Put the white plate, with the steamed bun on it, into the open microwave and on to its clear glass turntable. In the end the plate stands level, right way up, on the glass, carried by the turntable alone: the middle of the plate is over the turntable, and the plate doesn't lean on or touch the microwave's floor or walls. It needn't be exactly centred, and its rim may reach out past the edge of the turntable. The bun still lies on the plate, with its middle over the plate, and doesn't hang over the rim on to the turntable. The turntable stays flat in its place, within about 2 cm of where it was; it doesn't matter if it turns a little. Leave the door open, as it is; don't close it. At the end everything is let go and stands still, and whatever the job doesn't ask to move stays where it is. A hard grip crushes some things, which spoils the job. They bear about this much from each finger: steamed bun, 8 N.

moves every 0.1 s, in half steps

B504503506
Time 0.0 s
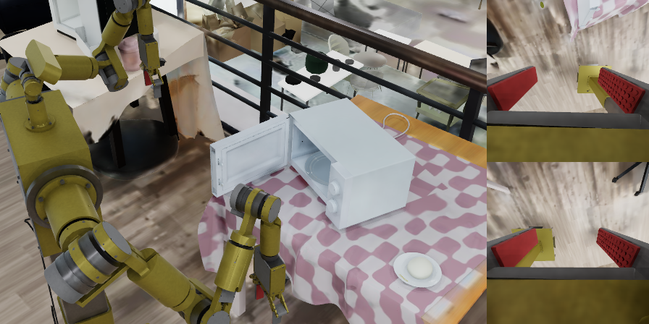C538 R513821501500600498544498410084e479791473 L419771696501600499544499410085e378744711 E500541

R495502502 L496502504 B508506511
R494502504 L496502504 B512509515
R496502503 L498502504 B515511518
L498502504 B516512520
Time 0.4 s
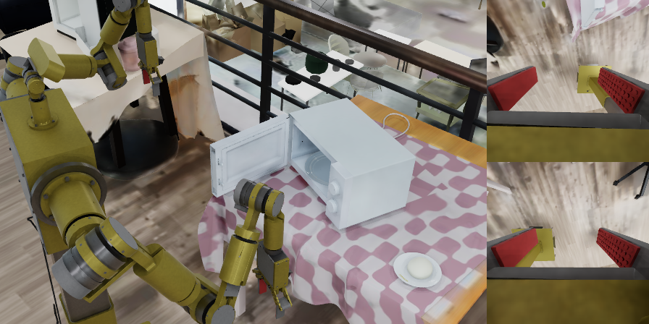C538 R516821507500600498546498411084e482791478 L417771700501600499547499412085e376744714 E500541

L496502503 B516512520
B516512520
B516512520
B516512520
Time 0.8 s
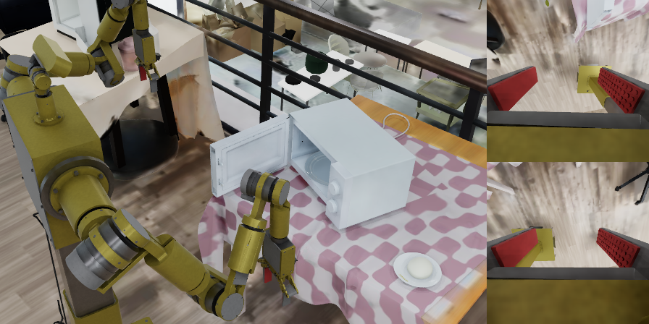C538 R519821516500600498549498413084e487791485 L415771705501600499550499413085e373744718 E500541

B516512521
B516512521
B516512521
B516512521
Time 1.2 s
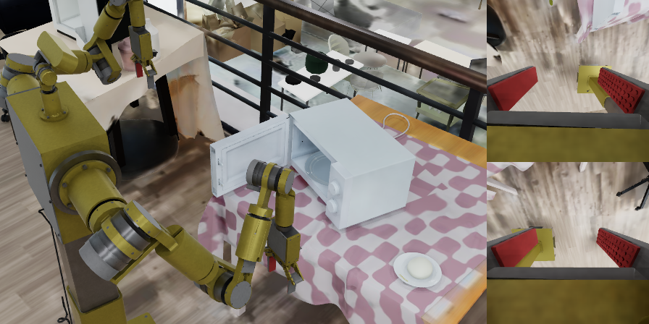C538 R524821527500600498553498415084e492791495 L410771712501600499553499415085e368744722 E500541

B516512520
B516512520
B516512520
B516512520
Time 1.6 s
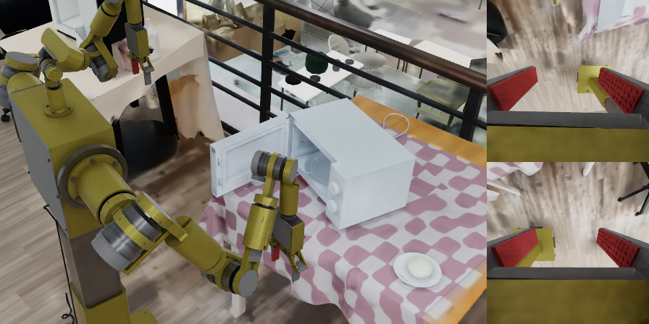C538 R526821536500600498556498417084e496791503 L407771717501600500556499417085e365744726 E500541

B517512520
B517511521
B517511521
B516512521
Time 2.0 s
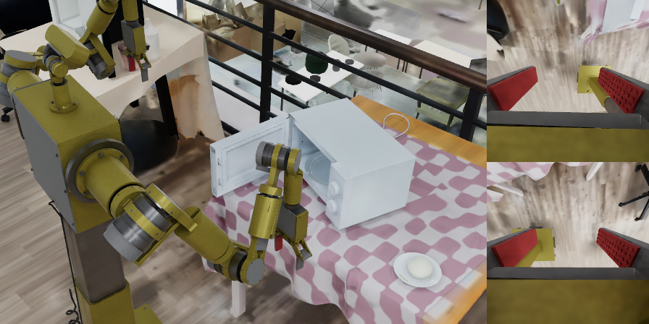C538 R529821546500600498559498419084e500791513 L403771722501600500559499419085e360744730 E500541

B516512520
B516512520
B516512520
B516512520
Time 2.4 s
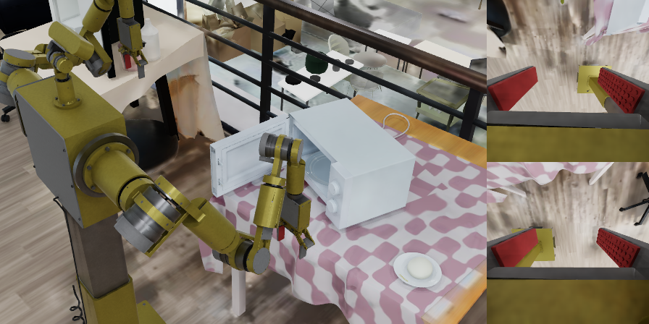C538 R532821558500600498562498422084e504791523 L399771729501600500563499422085e355744735 E500541

B516512521
B516512521
B517511521
B517511521
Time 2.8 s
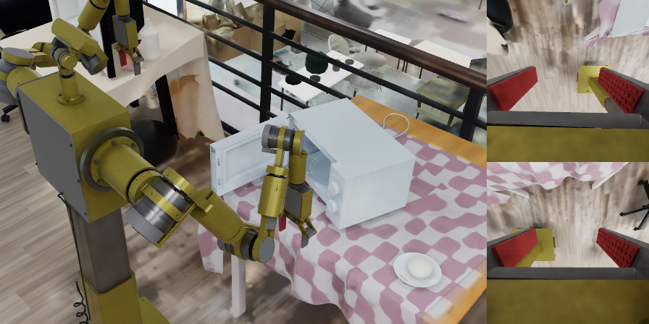C538 R534821569500600498565498424084e508791533 L394771734501600500566499425085e351744738 E500541

B517511520
B516512520
B516512520
B516512520
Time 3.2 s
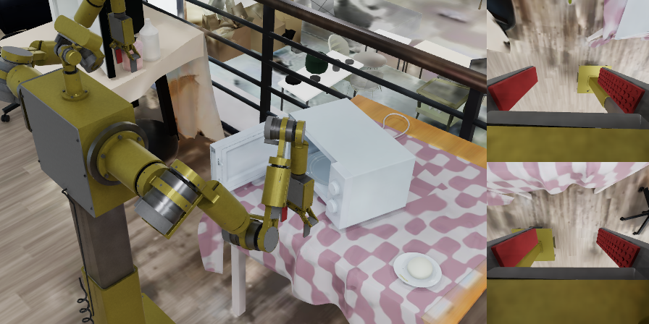C538 R536821580501600498568498427084e511791543 L390771739501600500568499427085e346744742 E500541

B516512520
B517511520
B517511520
B517511521
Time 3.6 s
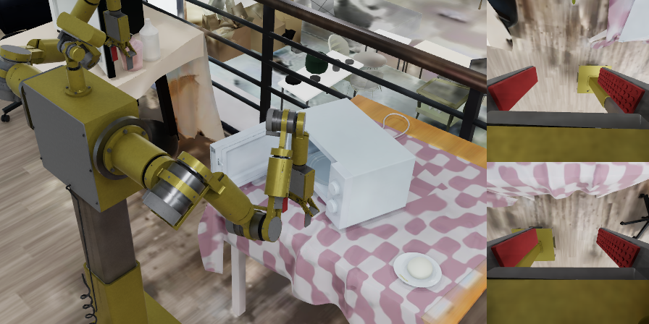C538 R537821589501600498571498429084e513791551 L386771744501600500571499429085e342744745 E500541

B516512521
B516512521
B516512521
B516512520
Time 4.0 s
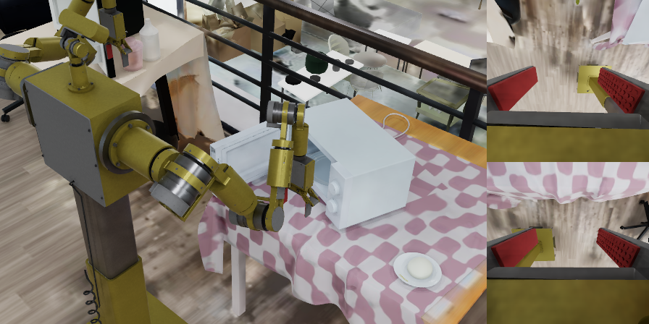C538 R538821600501600498573498432084e516791561 L380771748501600500574499432085e337744748 E500541

B517511520
B517511520
B517511520
B516511521
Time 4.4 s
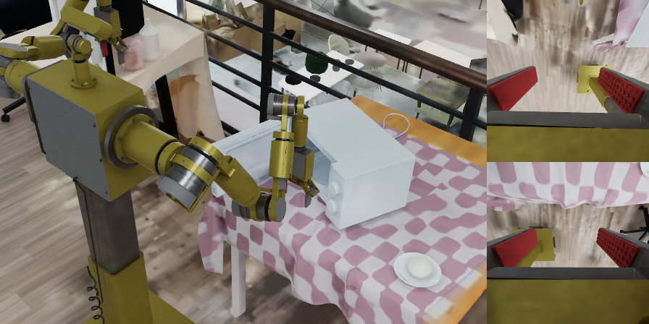C538 R538821612501600498576498435084e518791572 L375771754501600500576499435085e331744751 E500541

B516512521
B516512521
B512509515
B509506510
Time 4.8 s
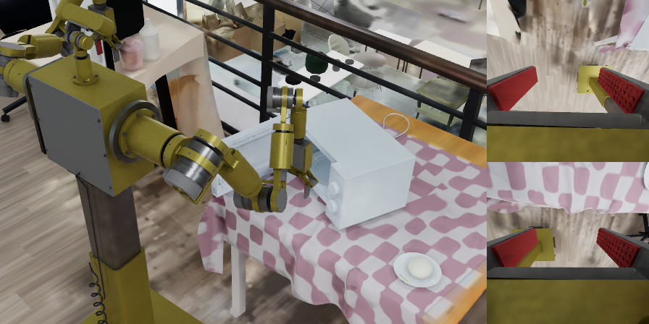C538 R538821622501600498579498438084e519791581 L370771758501600500579499438085e326744753 E500541

B505503505
hold
hold
hold
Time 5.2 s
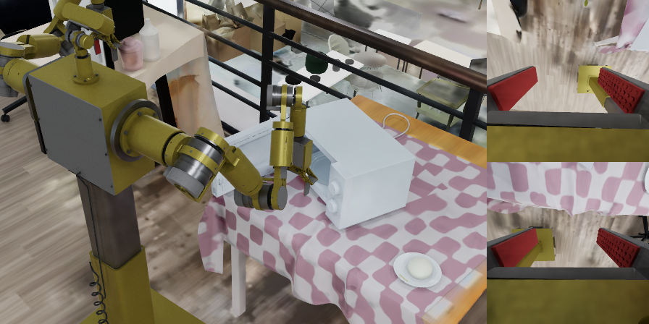C538 R538821624501600498579498439084e520791583 L368771758501600500579499439085e325744754 E497542

hold
E306521
E306521
E351508
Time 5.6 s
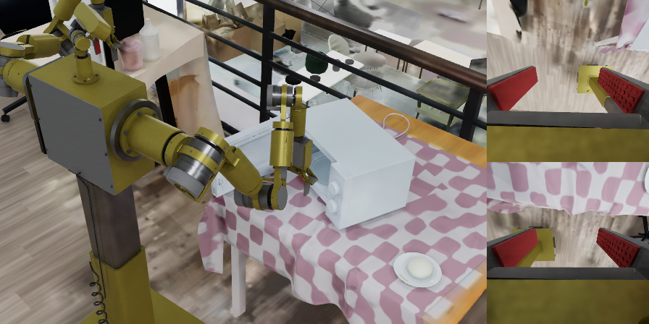C538 R538821624501600498579498439084e520791583 L368771758501600500579499439085e325744754 E475545

E422501
E480500
hold
hold
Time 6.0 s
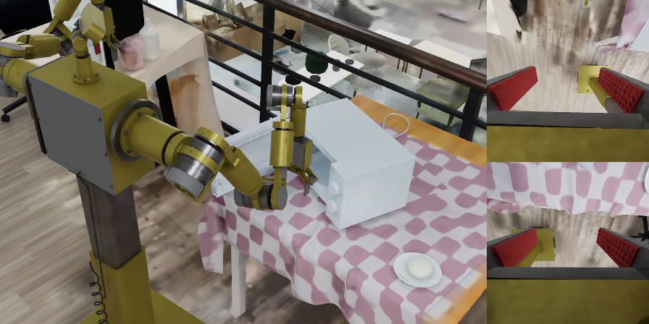C538 R538821624501600498579498439084e520792583 L368771758501600500579499439085e325744754 E461545

R504504499e501502496
R519516497499506496500e503506486
R539534491497512489500e507510471
R558552484494514484500e509516457
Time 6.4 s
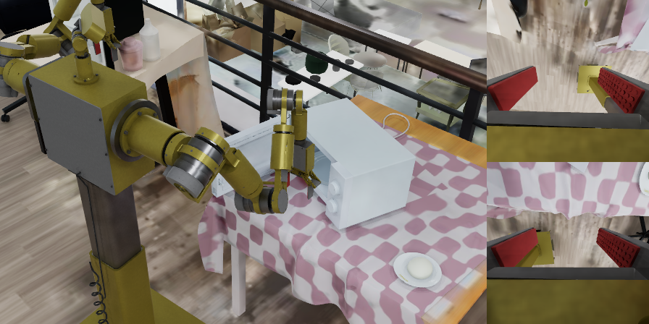C538 R542824624504600498577496436084e520793581 L368771758501600500579499439085e325744754 E461545

R575564473491516477500e510518445
R594572462491516471500e513518433
R612574448488512466500e513516423
R625572437485506461500e512512419
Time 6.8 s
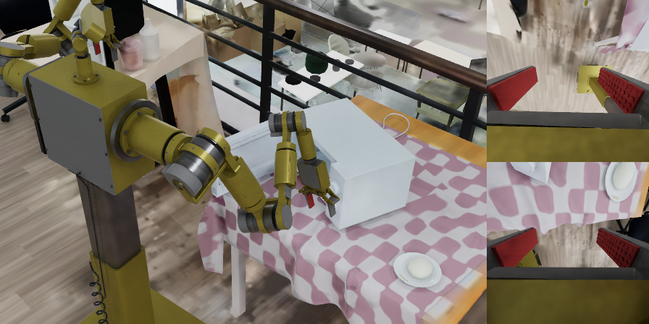C538 R566841616529595489564472429084e523796564 L368771758501600500579499439085e325744754 E461545

R632566428482500456500e512508412
R633556428481492454500e512502410
R632546426477482453500e511496408
R617536437476472455500e510490410
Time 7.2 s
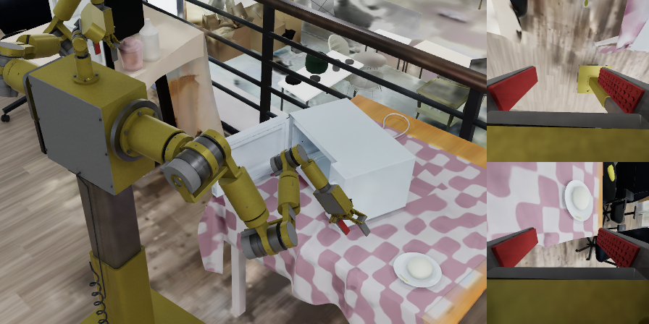C538 R592851604558579482556445438084e525797548 L368771758501600500579499439085e325744754 E461545

R597532450475462461500e510484412
R580530462472456464500e510478420
R555532477470454472500e509476432
R532538487472452481500e508474442
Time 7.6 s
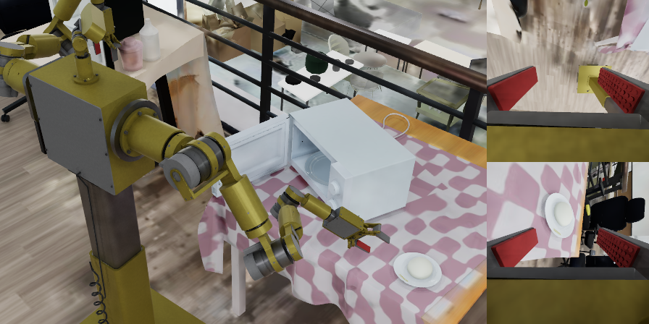C538 R611858597583555494552419473084e527792530 L368771758501600500579499439085e325744754 E461545

R514542495475454485500e509474449
R500544494476460490500e508476461
R491542494479466495500e507480471
R487534495484476498500e505486479
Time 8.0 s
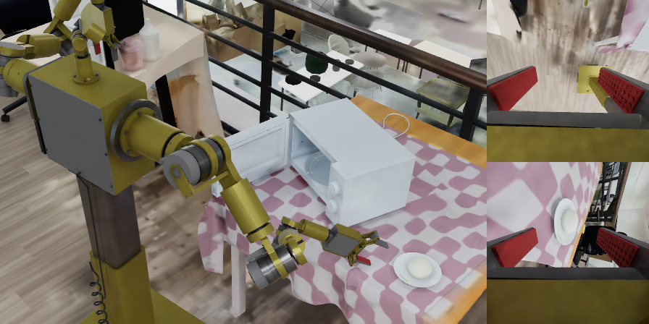C538 R611867596586550510550413502084e529787521 L368771758501600500579499439085e325744754 E461545

R491520496490486500500e502492490
R497508497496494499500e501498496
hold
hold
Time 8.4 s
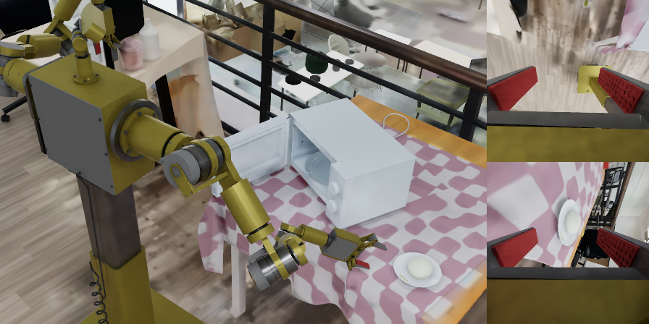C538 R610869596586550512549413507084e529786520 L368771758501600500579499439085e325744754 E461545

hold
hold
R511516499500502498460
R523530498501502496460
R528536497501500496460
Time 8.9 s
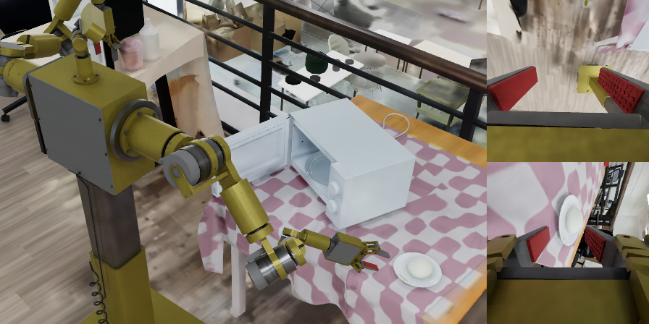C538 R614873595587548512548412507045e528788522 L368771758501600500579499439085e325744754 E461545

R530538497501500496470
R530534497501500496489
R529530499
R529520501499500496500
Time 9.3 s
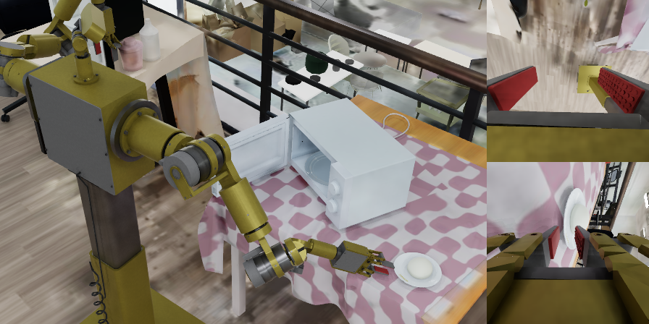C538 R620880594588546512545411506024e527791526 L368771758501600500579499439085e325744754 E461545

R528514503
R514508501
hold
hold
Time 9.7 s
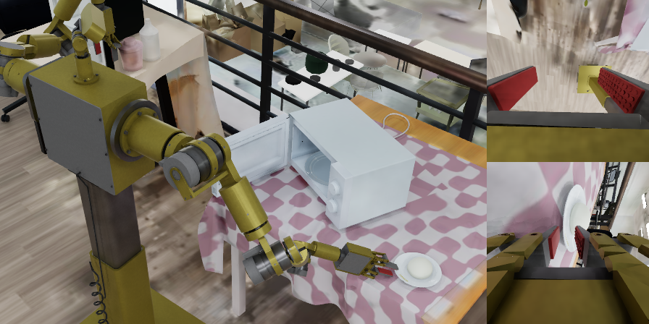C538 R623881594589545512544411507024e526793529 L368771758501600500579499439085e325744754 E461545

hold
R506504508501500496500
R513510514501500494500
R518512511501500496500
R521508507501502496500
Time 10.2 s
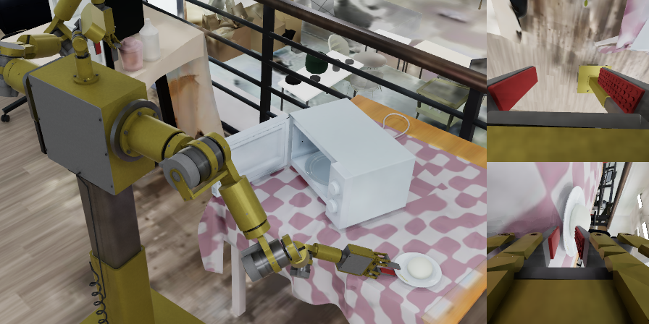C538 R626883596590542512541409506024e525795533 L369771758501600500579499439085e325744754 E461545

R521504505
R521502507501500496500
R512502501
hold
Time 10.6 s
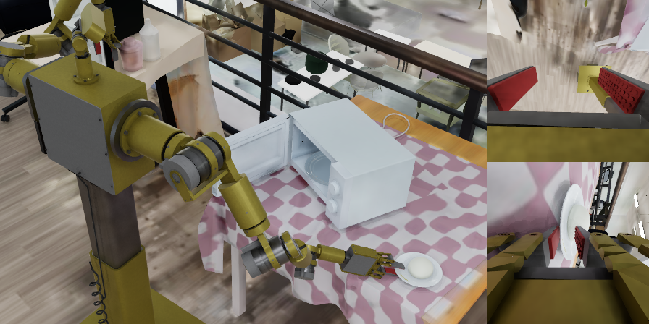C538 R629883597591540512539408505024e525796536 L369771758501600500579499439085e325744754 E461545

hold
hold
R500500500500500502493
R500498500500500500493
R500498500500500500490
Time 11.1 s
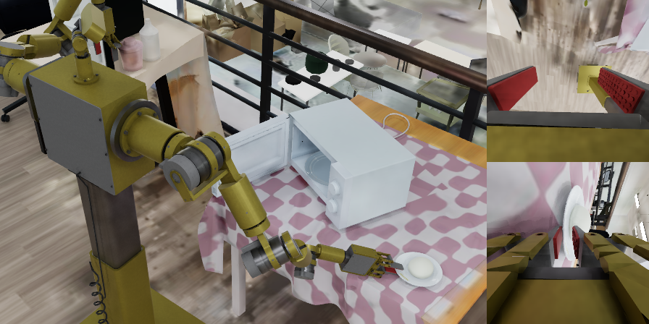C538 R629884597591540512540408505015e525796536 L369771758501600500579499439085e325744754 E461545

R500500502500500500495
R500498498500500500493
hold
R500498500500500500492
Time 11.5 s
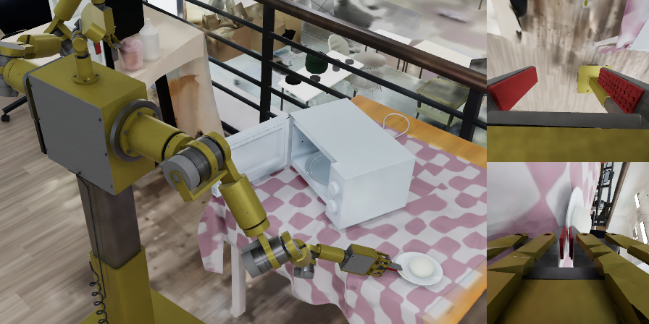C538 R629884598591540513540409505005e525796536 L369771758501600500579499439085e325744754 E461545

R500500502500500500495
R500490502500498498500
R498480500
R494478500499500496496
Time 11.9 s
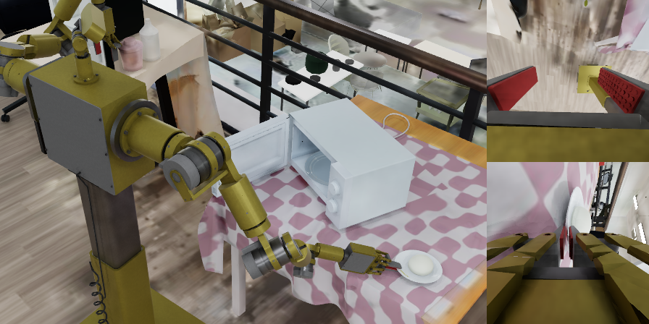C538 R628881598591539513539408505005e526795535 L369771758501600500579499439085e325744754 E461545

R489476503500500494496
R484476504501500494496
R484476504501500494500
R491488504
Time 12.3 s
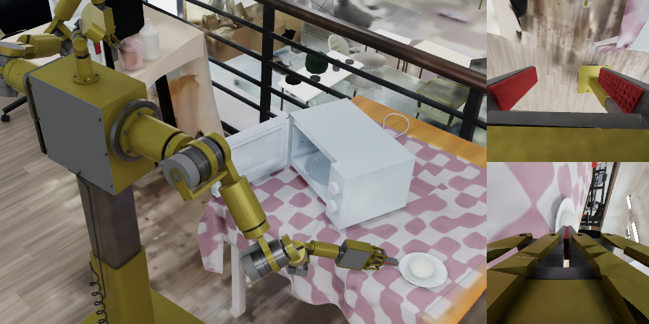C538 R625877599593535513535406504000e525795533 L369771758501600500579499439085e325744754 E461545

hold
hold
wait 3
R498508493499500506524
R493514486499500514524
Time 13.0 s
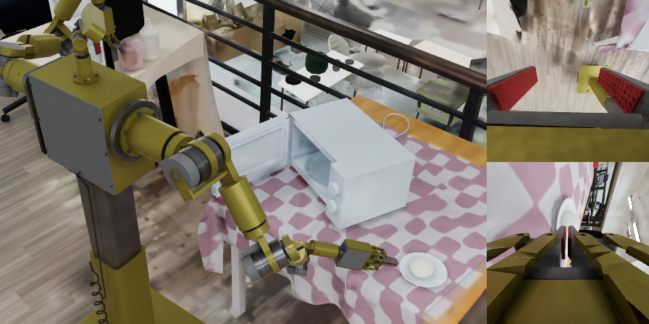C538 R625877599592536513536407505003e525795532 L369771758501600500579499439085e325744754 E461545

R496518483498500516521
R500520482496500516505
R511514490499500506500
R523508499
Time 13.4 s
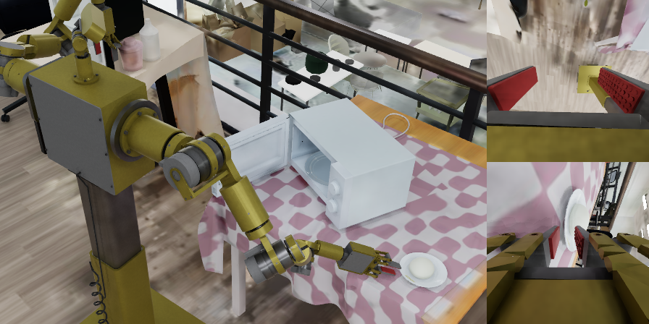C538 R625881595588545512545411507023e528792529 L369771758501600500579499439085e325744754 E461545

R515508499
hold
hold
hold
R509504504501500496500
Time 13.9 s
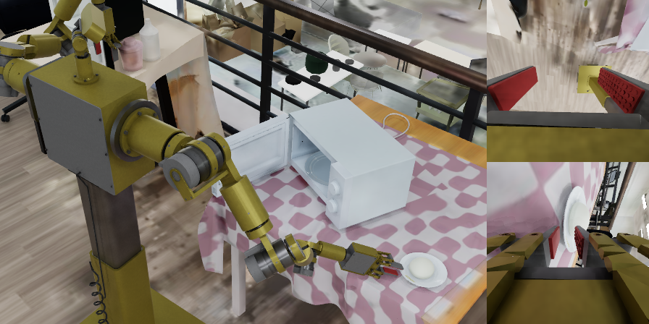C538 R627881594588545512544411507023e528792530 L369771758501600500579499439085e325744754 E461545

R517510508501500494500
R518510511
R521508507501500496500
R524504504
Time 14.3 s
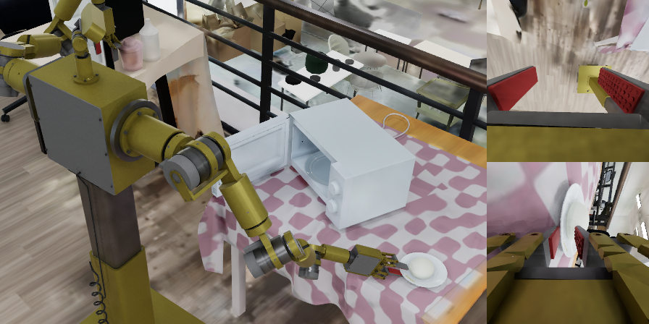C538 R632883596590541512541409506023e527794535 L369771758501600500579499439085e325744754 E461545

R522504503500500498500
R512500503
hold
hold
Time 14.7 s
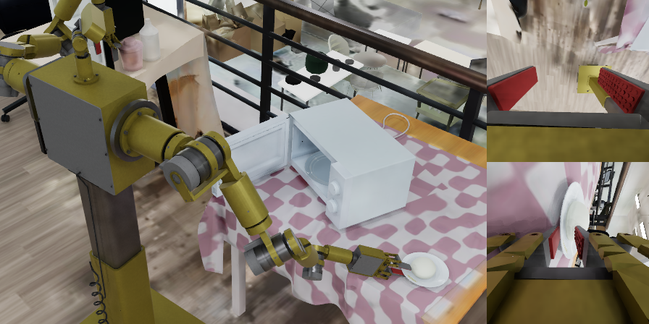C538 R635883596591540512540409506023e527794537 L369771758501600500579499439085e325744754 E461545

hold
R500500500500500500493
R500500500500500500493
R500500500500500500488
R500500500500500500494
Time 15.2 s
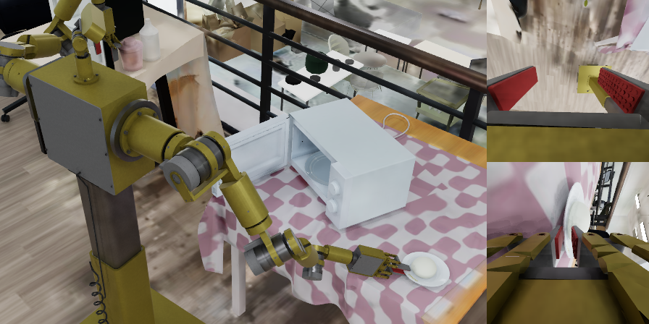C538 R635883596591540512540409506011e527794537 L369771758501600500579499439085e325744754 E461545

R500498500500500500487
R500498500500500500492
hold
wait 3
R500492500501500496496
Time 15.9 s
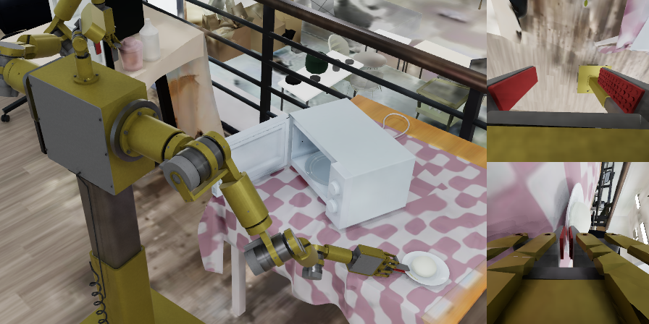C538 R634883597591540513540408505005e527794537 L369771758501600500579499439085e325744754 E461545

R500484502500500492496
R496484501500500492496
R496486501501500494496
R496486501501500494496
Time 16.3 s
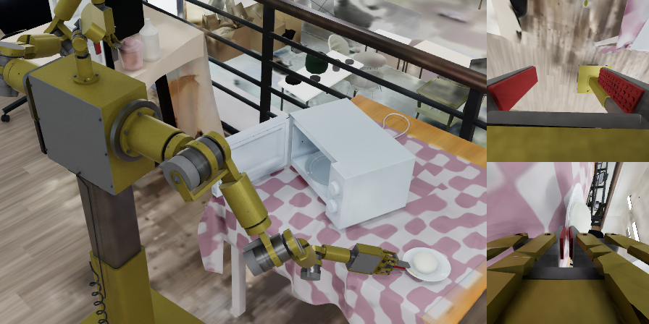C538 R634879597593535513534406505005e527795537 L369771758501600500579499439085e325744754 E461545

R493484502
R496492501
hold
hold
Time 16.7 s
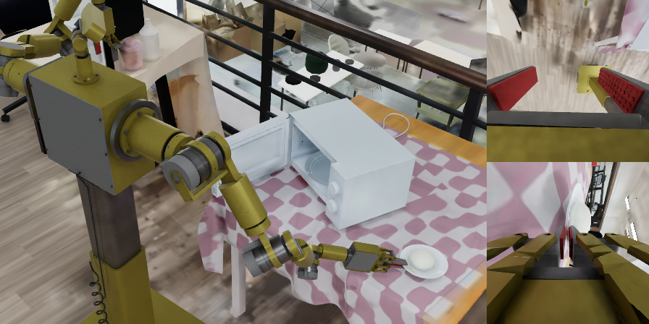C538 R632878598593534514534406505005e526795536 L369771758501600500579499439085e325744754 E461545

hold
R479496503500498498496
R459494508
R431496514500492500496
R409494517500490502496
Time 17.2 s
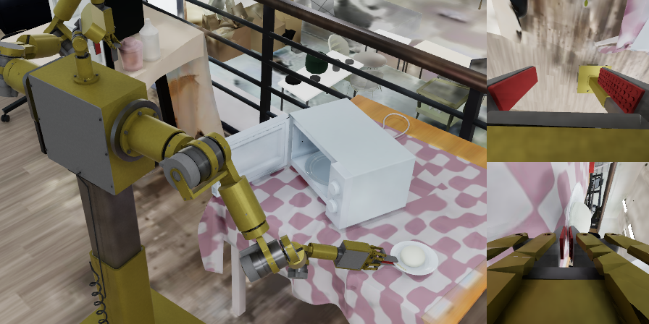C538 R622876601593533517533406505005e524796532 L368771758501600500579499439085e325744754 E461545

R399494518500490502496
R392492520500488500496
R390492520500488500496
R392492520500488502496
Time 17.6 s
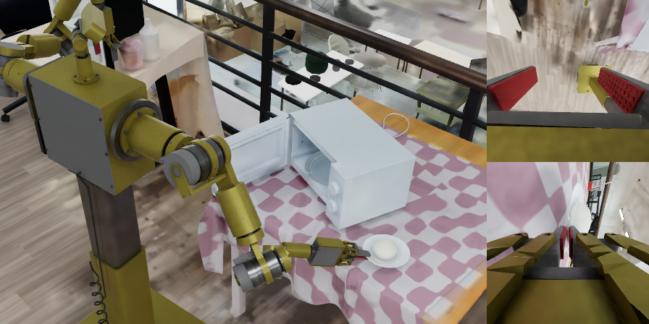C538 R599874605591533525532406508005e519797524 L368771758501600500579499439085e325744754 E461545

R392492520500488502496
R392492518500488500496
R392494520500488502496
R393494523500488502496
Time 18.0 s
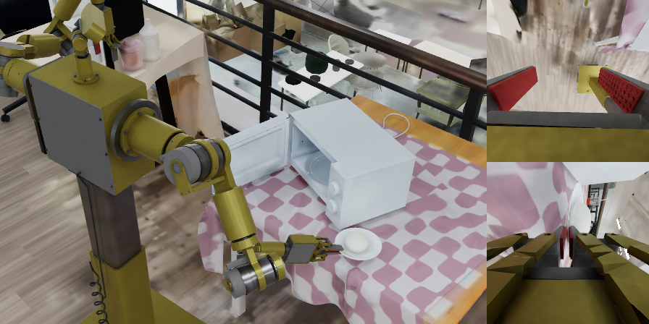C538 R576871609589533533531406512005e514799519 L368771758501600500579499439085e325744754 E461545

R393492525500486500496
R390494526500486502496
R394494529500486502496e445522482
R397494534502484500496e437522480
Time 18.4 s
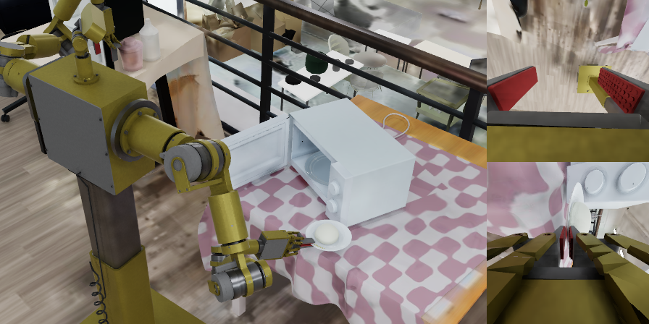C538 R553869616584533543529406516005e505804518 L368771758501600500579499439085e325744754 E461545

R404494546501484502496
R411492560500484502496
R426490581500484500496
R440490590500484500496e457528533
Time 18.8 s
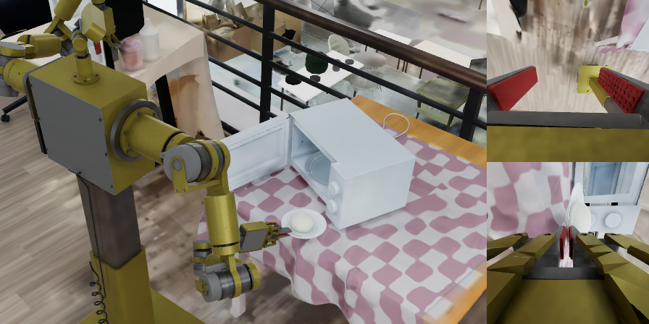C538 R535867630578534553527406520005e497808521 L369771758501600500579499439085e325744754 E461545

R453490600502486500496e458526537
R465492601502488500496
R480490608502488500496
R490492609500488500496
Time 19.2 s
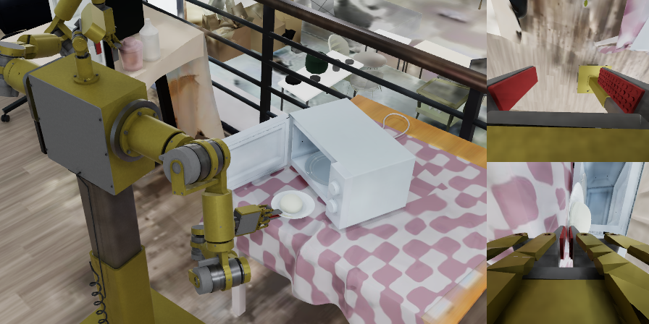C538 R529866651573534560525406522005e493813532 L369771758501600500579499439085e326744754 E461545

R504492610500490500496
R516494611502492500496e500510574
R523494609502492500496e506504578
R526494605500494500496
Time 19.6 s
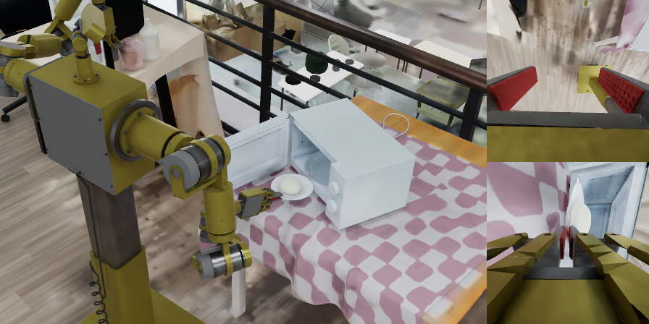C538 R531865675568534565524406524005e494814548 L369771758501600500579499439085e325744754 E461545

R535494599500494500496
R545492595502492500496
R551494578
R556498565
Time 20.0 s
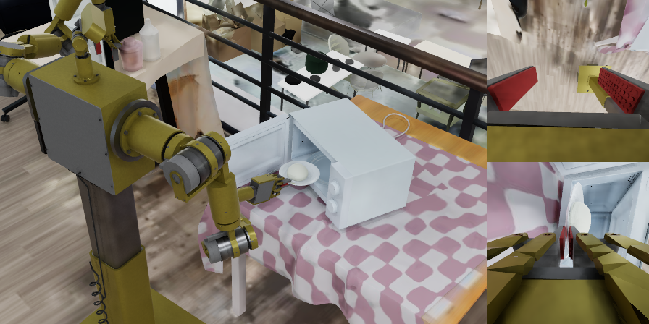C538 R539865692565534568523406525005e498812561 L369771758501600500579499439085e325744754 E461545

R560498556
R567498547498500500496e538470555
R570498544e541468551
R572498542
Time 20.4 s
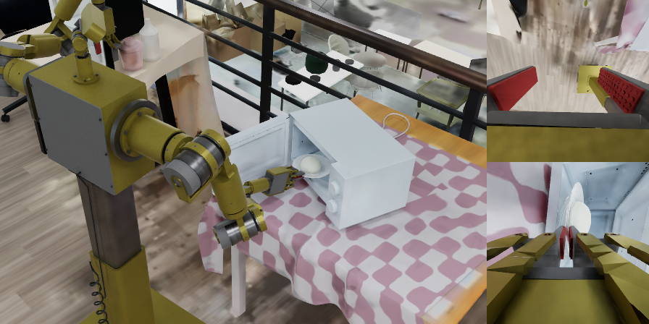C538 R555865704565535568523406526005e505806574 L369771758501600500579499439085e325744754 E461545

R567502539498500501496
R559504535
R549508528497502505496
R540512522492500508496
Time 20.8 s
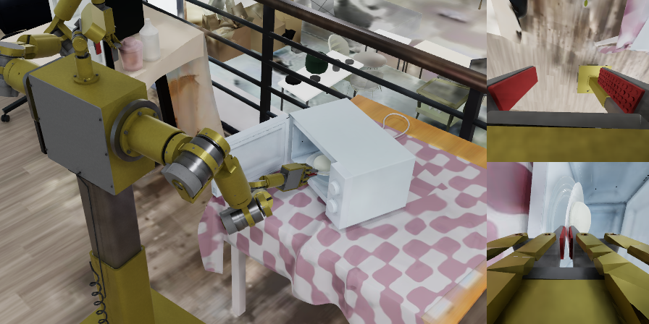C538 R567868710564539566526408529005e509800583 L369771758501600500579499439085e325744754 E461545

R531510518492500508496
R526510513494500507496
R513510507
R505506503
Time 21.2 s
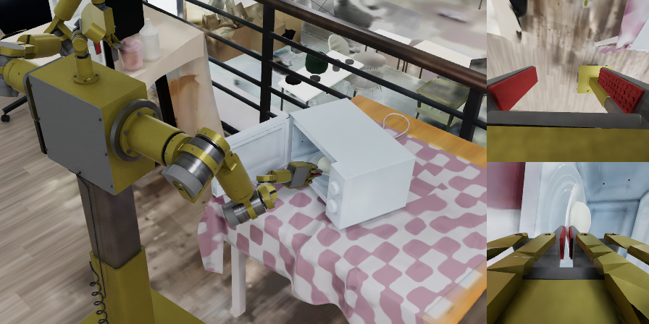C538 R572870712562544565530410532005e511797587 L369771758501600500579499439085e325744754 E461545

R500508502498500501496
R500510500e503492511
R500506502
hold
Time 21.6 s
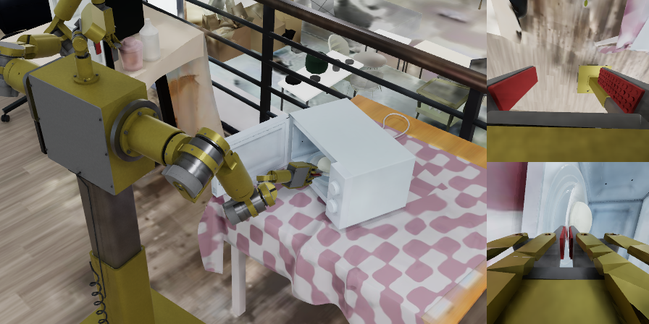C538 R572871713562545564530411533005e511796589 L369771758501600500579499439085e325744754 E461545

hold
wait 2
R500498500500500500514
R500500500500500500513
R500502500500500500511
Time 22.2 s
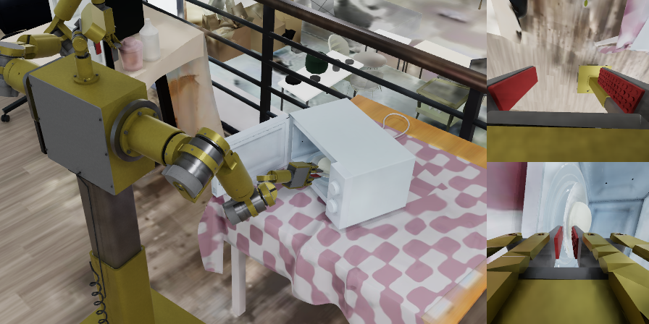C538 R572871713562545564531411533015e511796589 L369771758501600500579499439085e325744754 E461545

hold
hold
hold
hold
R494498492500500500495
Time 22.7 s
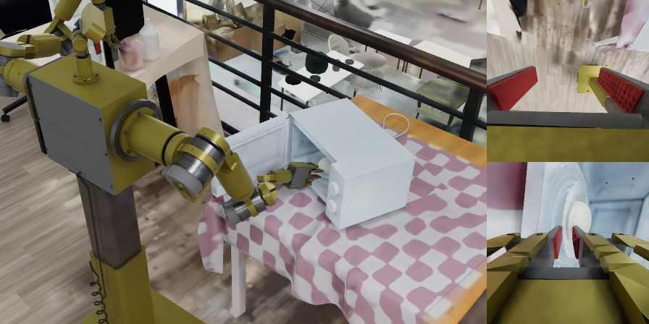C538 R571871713562545564531411532016e511796588 L369771758501600500579499439085e325744754 E461545

R487494486500502500495
R483494485502500500504
R483496484502500500506
R476486473502502500505
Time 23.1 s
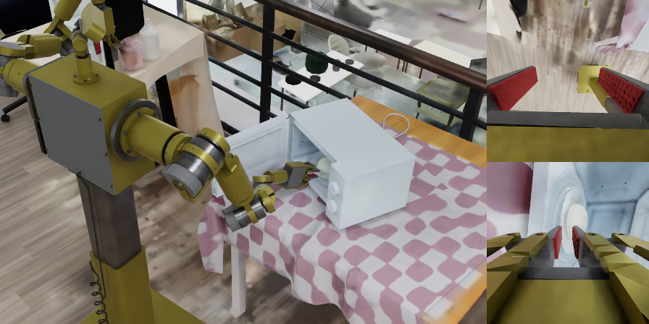C538 R567868710562544565531410531016e511799582 L369771758501600500579499439085e325744754 E461545

R465476465504500499500
R451474449507500498519e516518434
R442470436509500498519e514518425
R437470437509498496536
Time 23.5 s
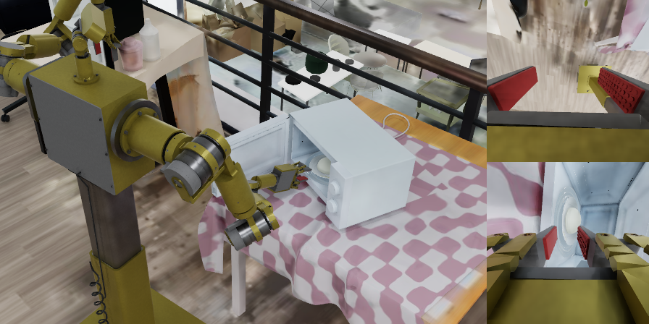C538 R557861699563539567529408526036e513804569 L368771758501600500579499439085e325744754 E461545

R437470437509498496526
R451480449505498497529
R463484460505500497516
R479492478502500499509
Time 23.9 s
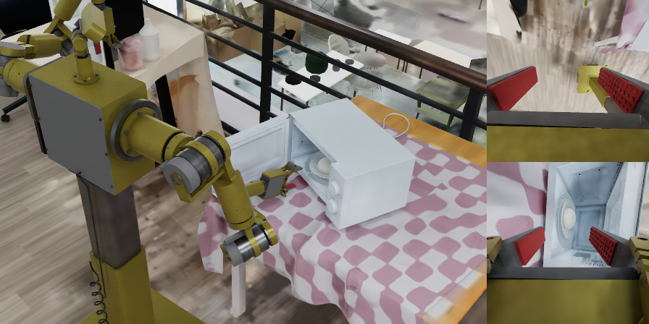C538 R548856689564534569526406522067e512807558 L369771758501600500579499439085e325744754 E461545

R495502495
hold
hold
hold
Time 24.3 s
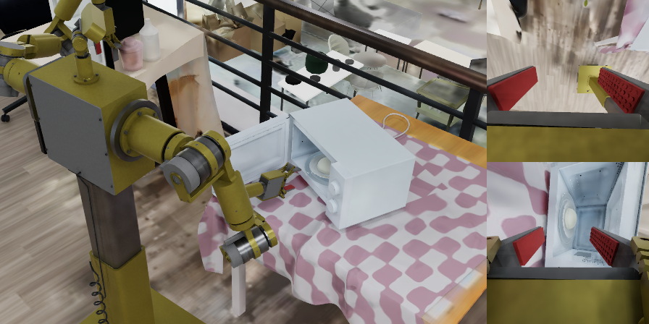C538 R547857688564534569527406522069e511807557 L369771758501600500579499439085e325744754 E461545

hold
hold
hold
hold
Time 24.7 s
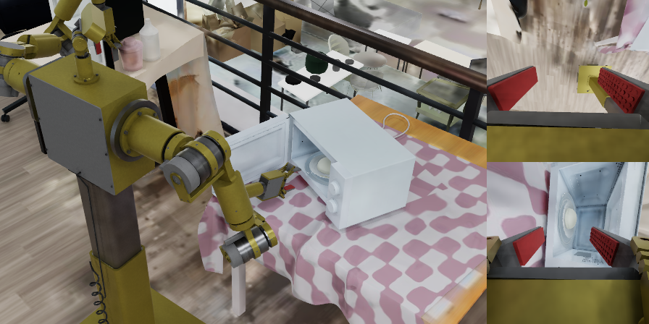C538 R547857688564534569526406522069e511807557 L369771758501600500579499439085e325744754 E461545

hold
hold
hold
hold
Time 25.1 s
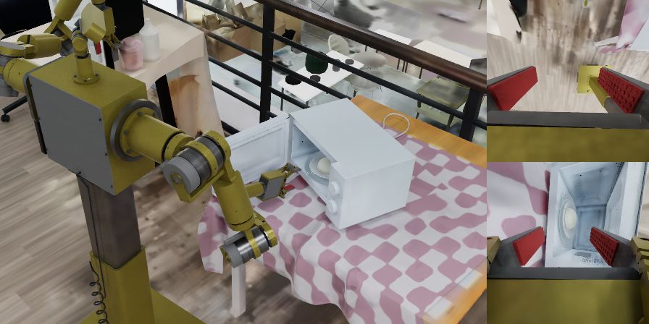C538 R547857688564534569526406522069e511807557 L369771758501600500579499439085e325744754 E461545

hold
hold
hold
hold
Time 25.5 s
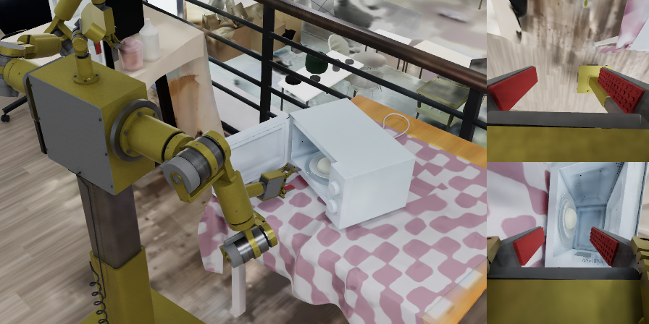C538 R547857688564534569526406522069e511807557 L369771758501600500579499439085e325744754 E461545

done
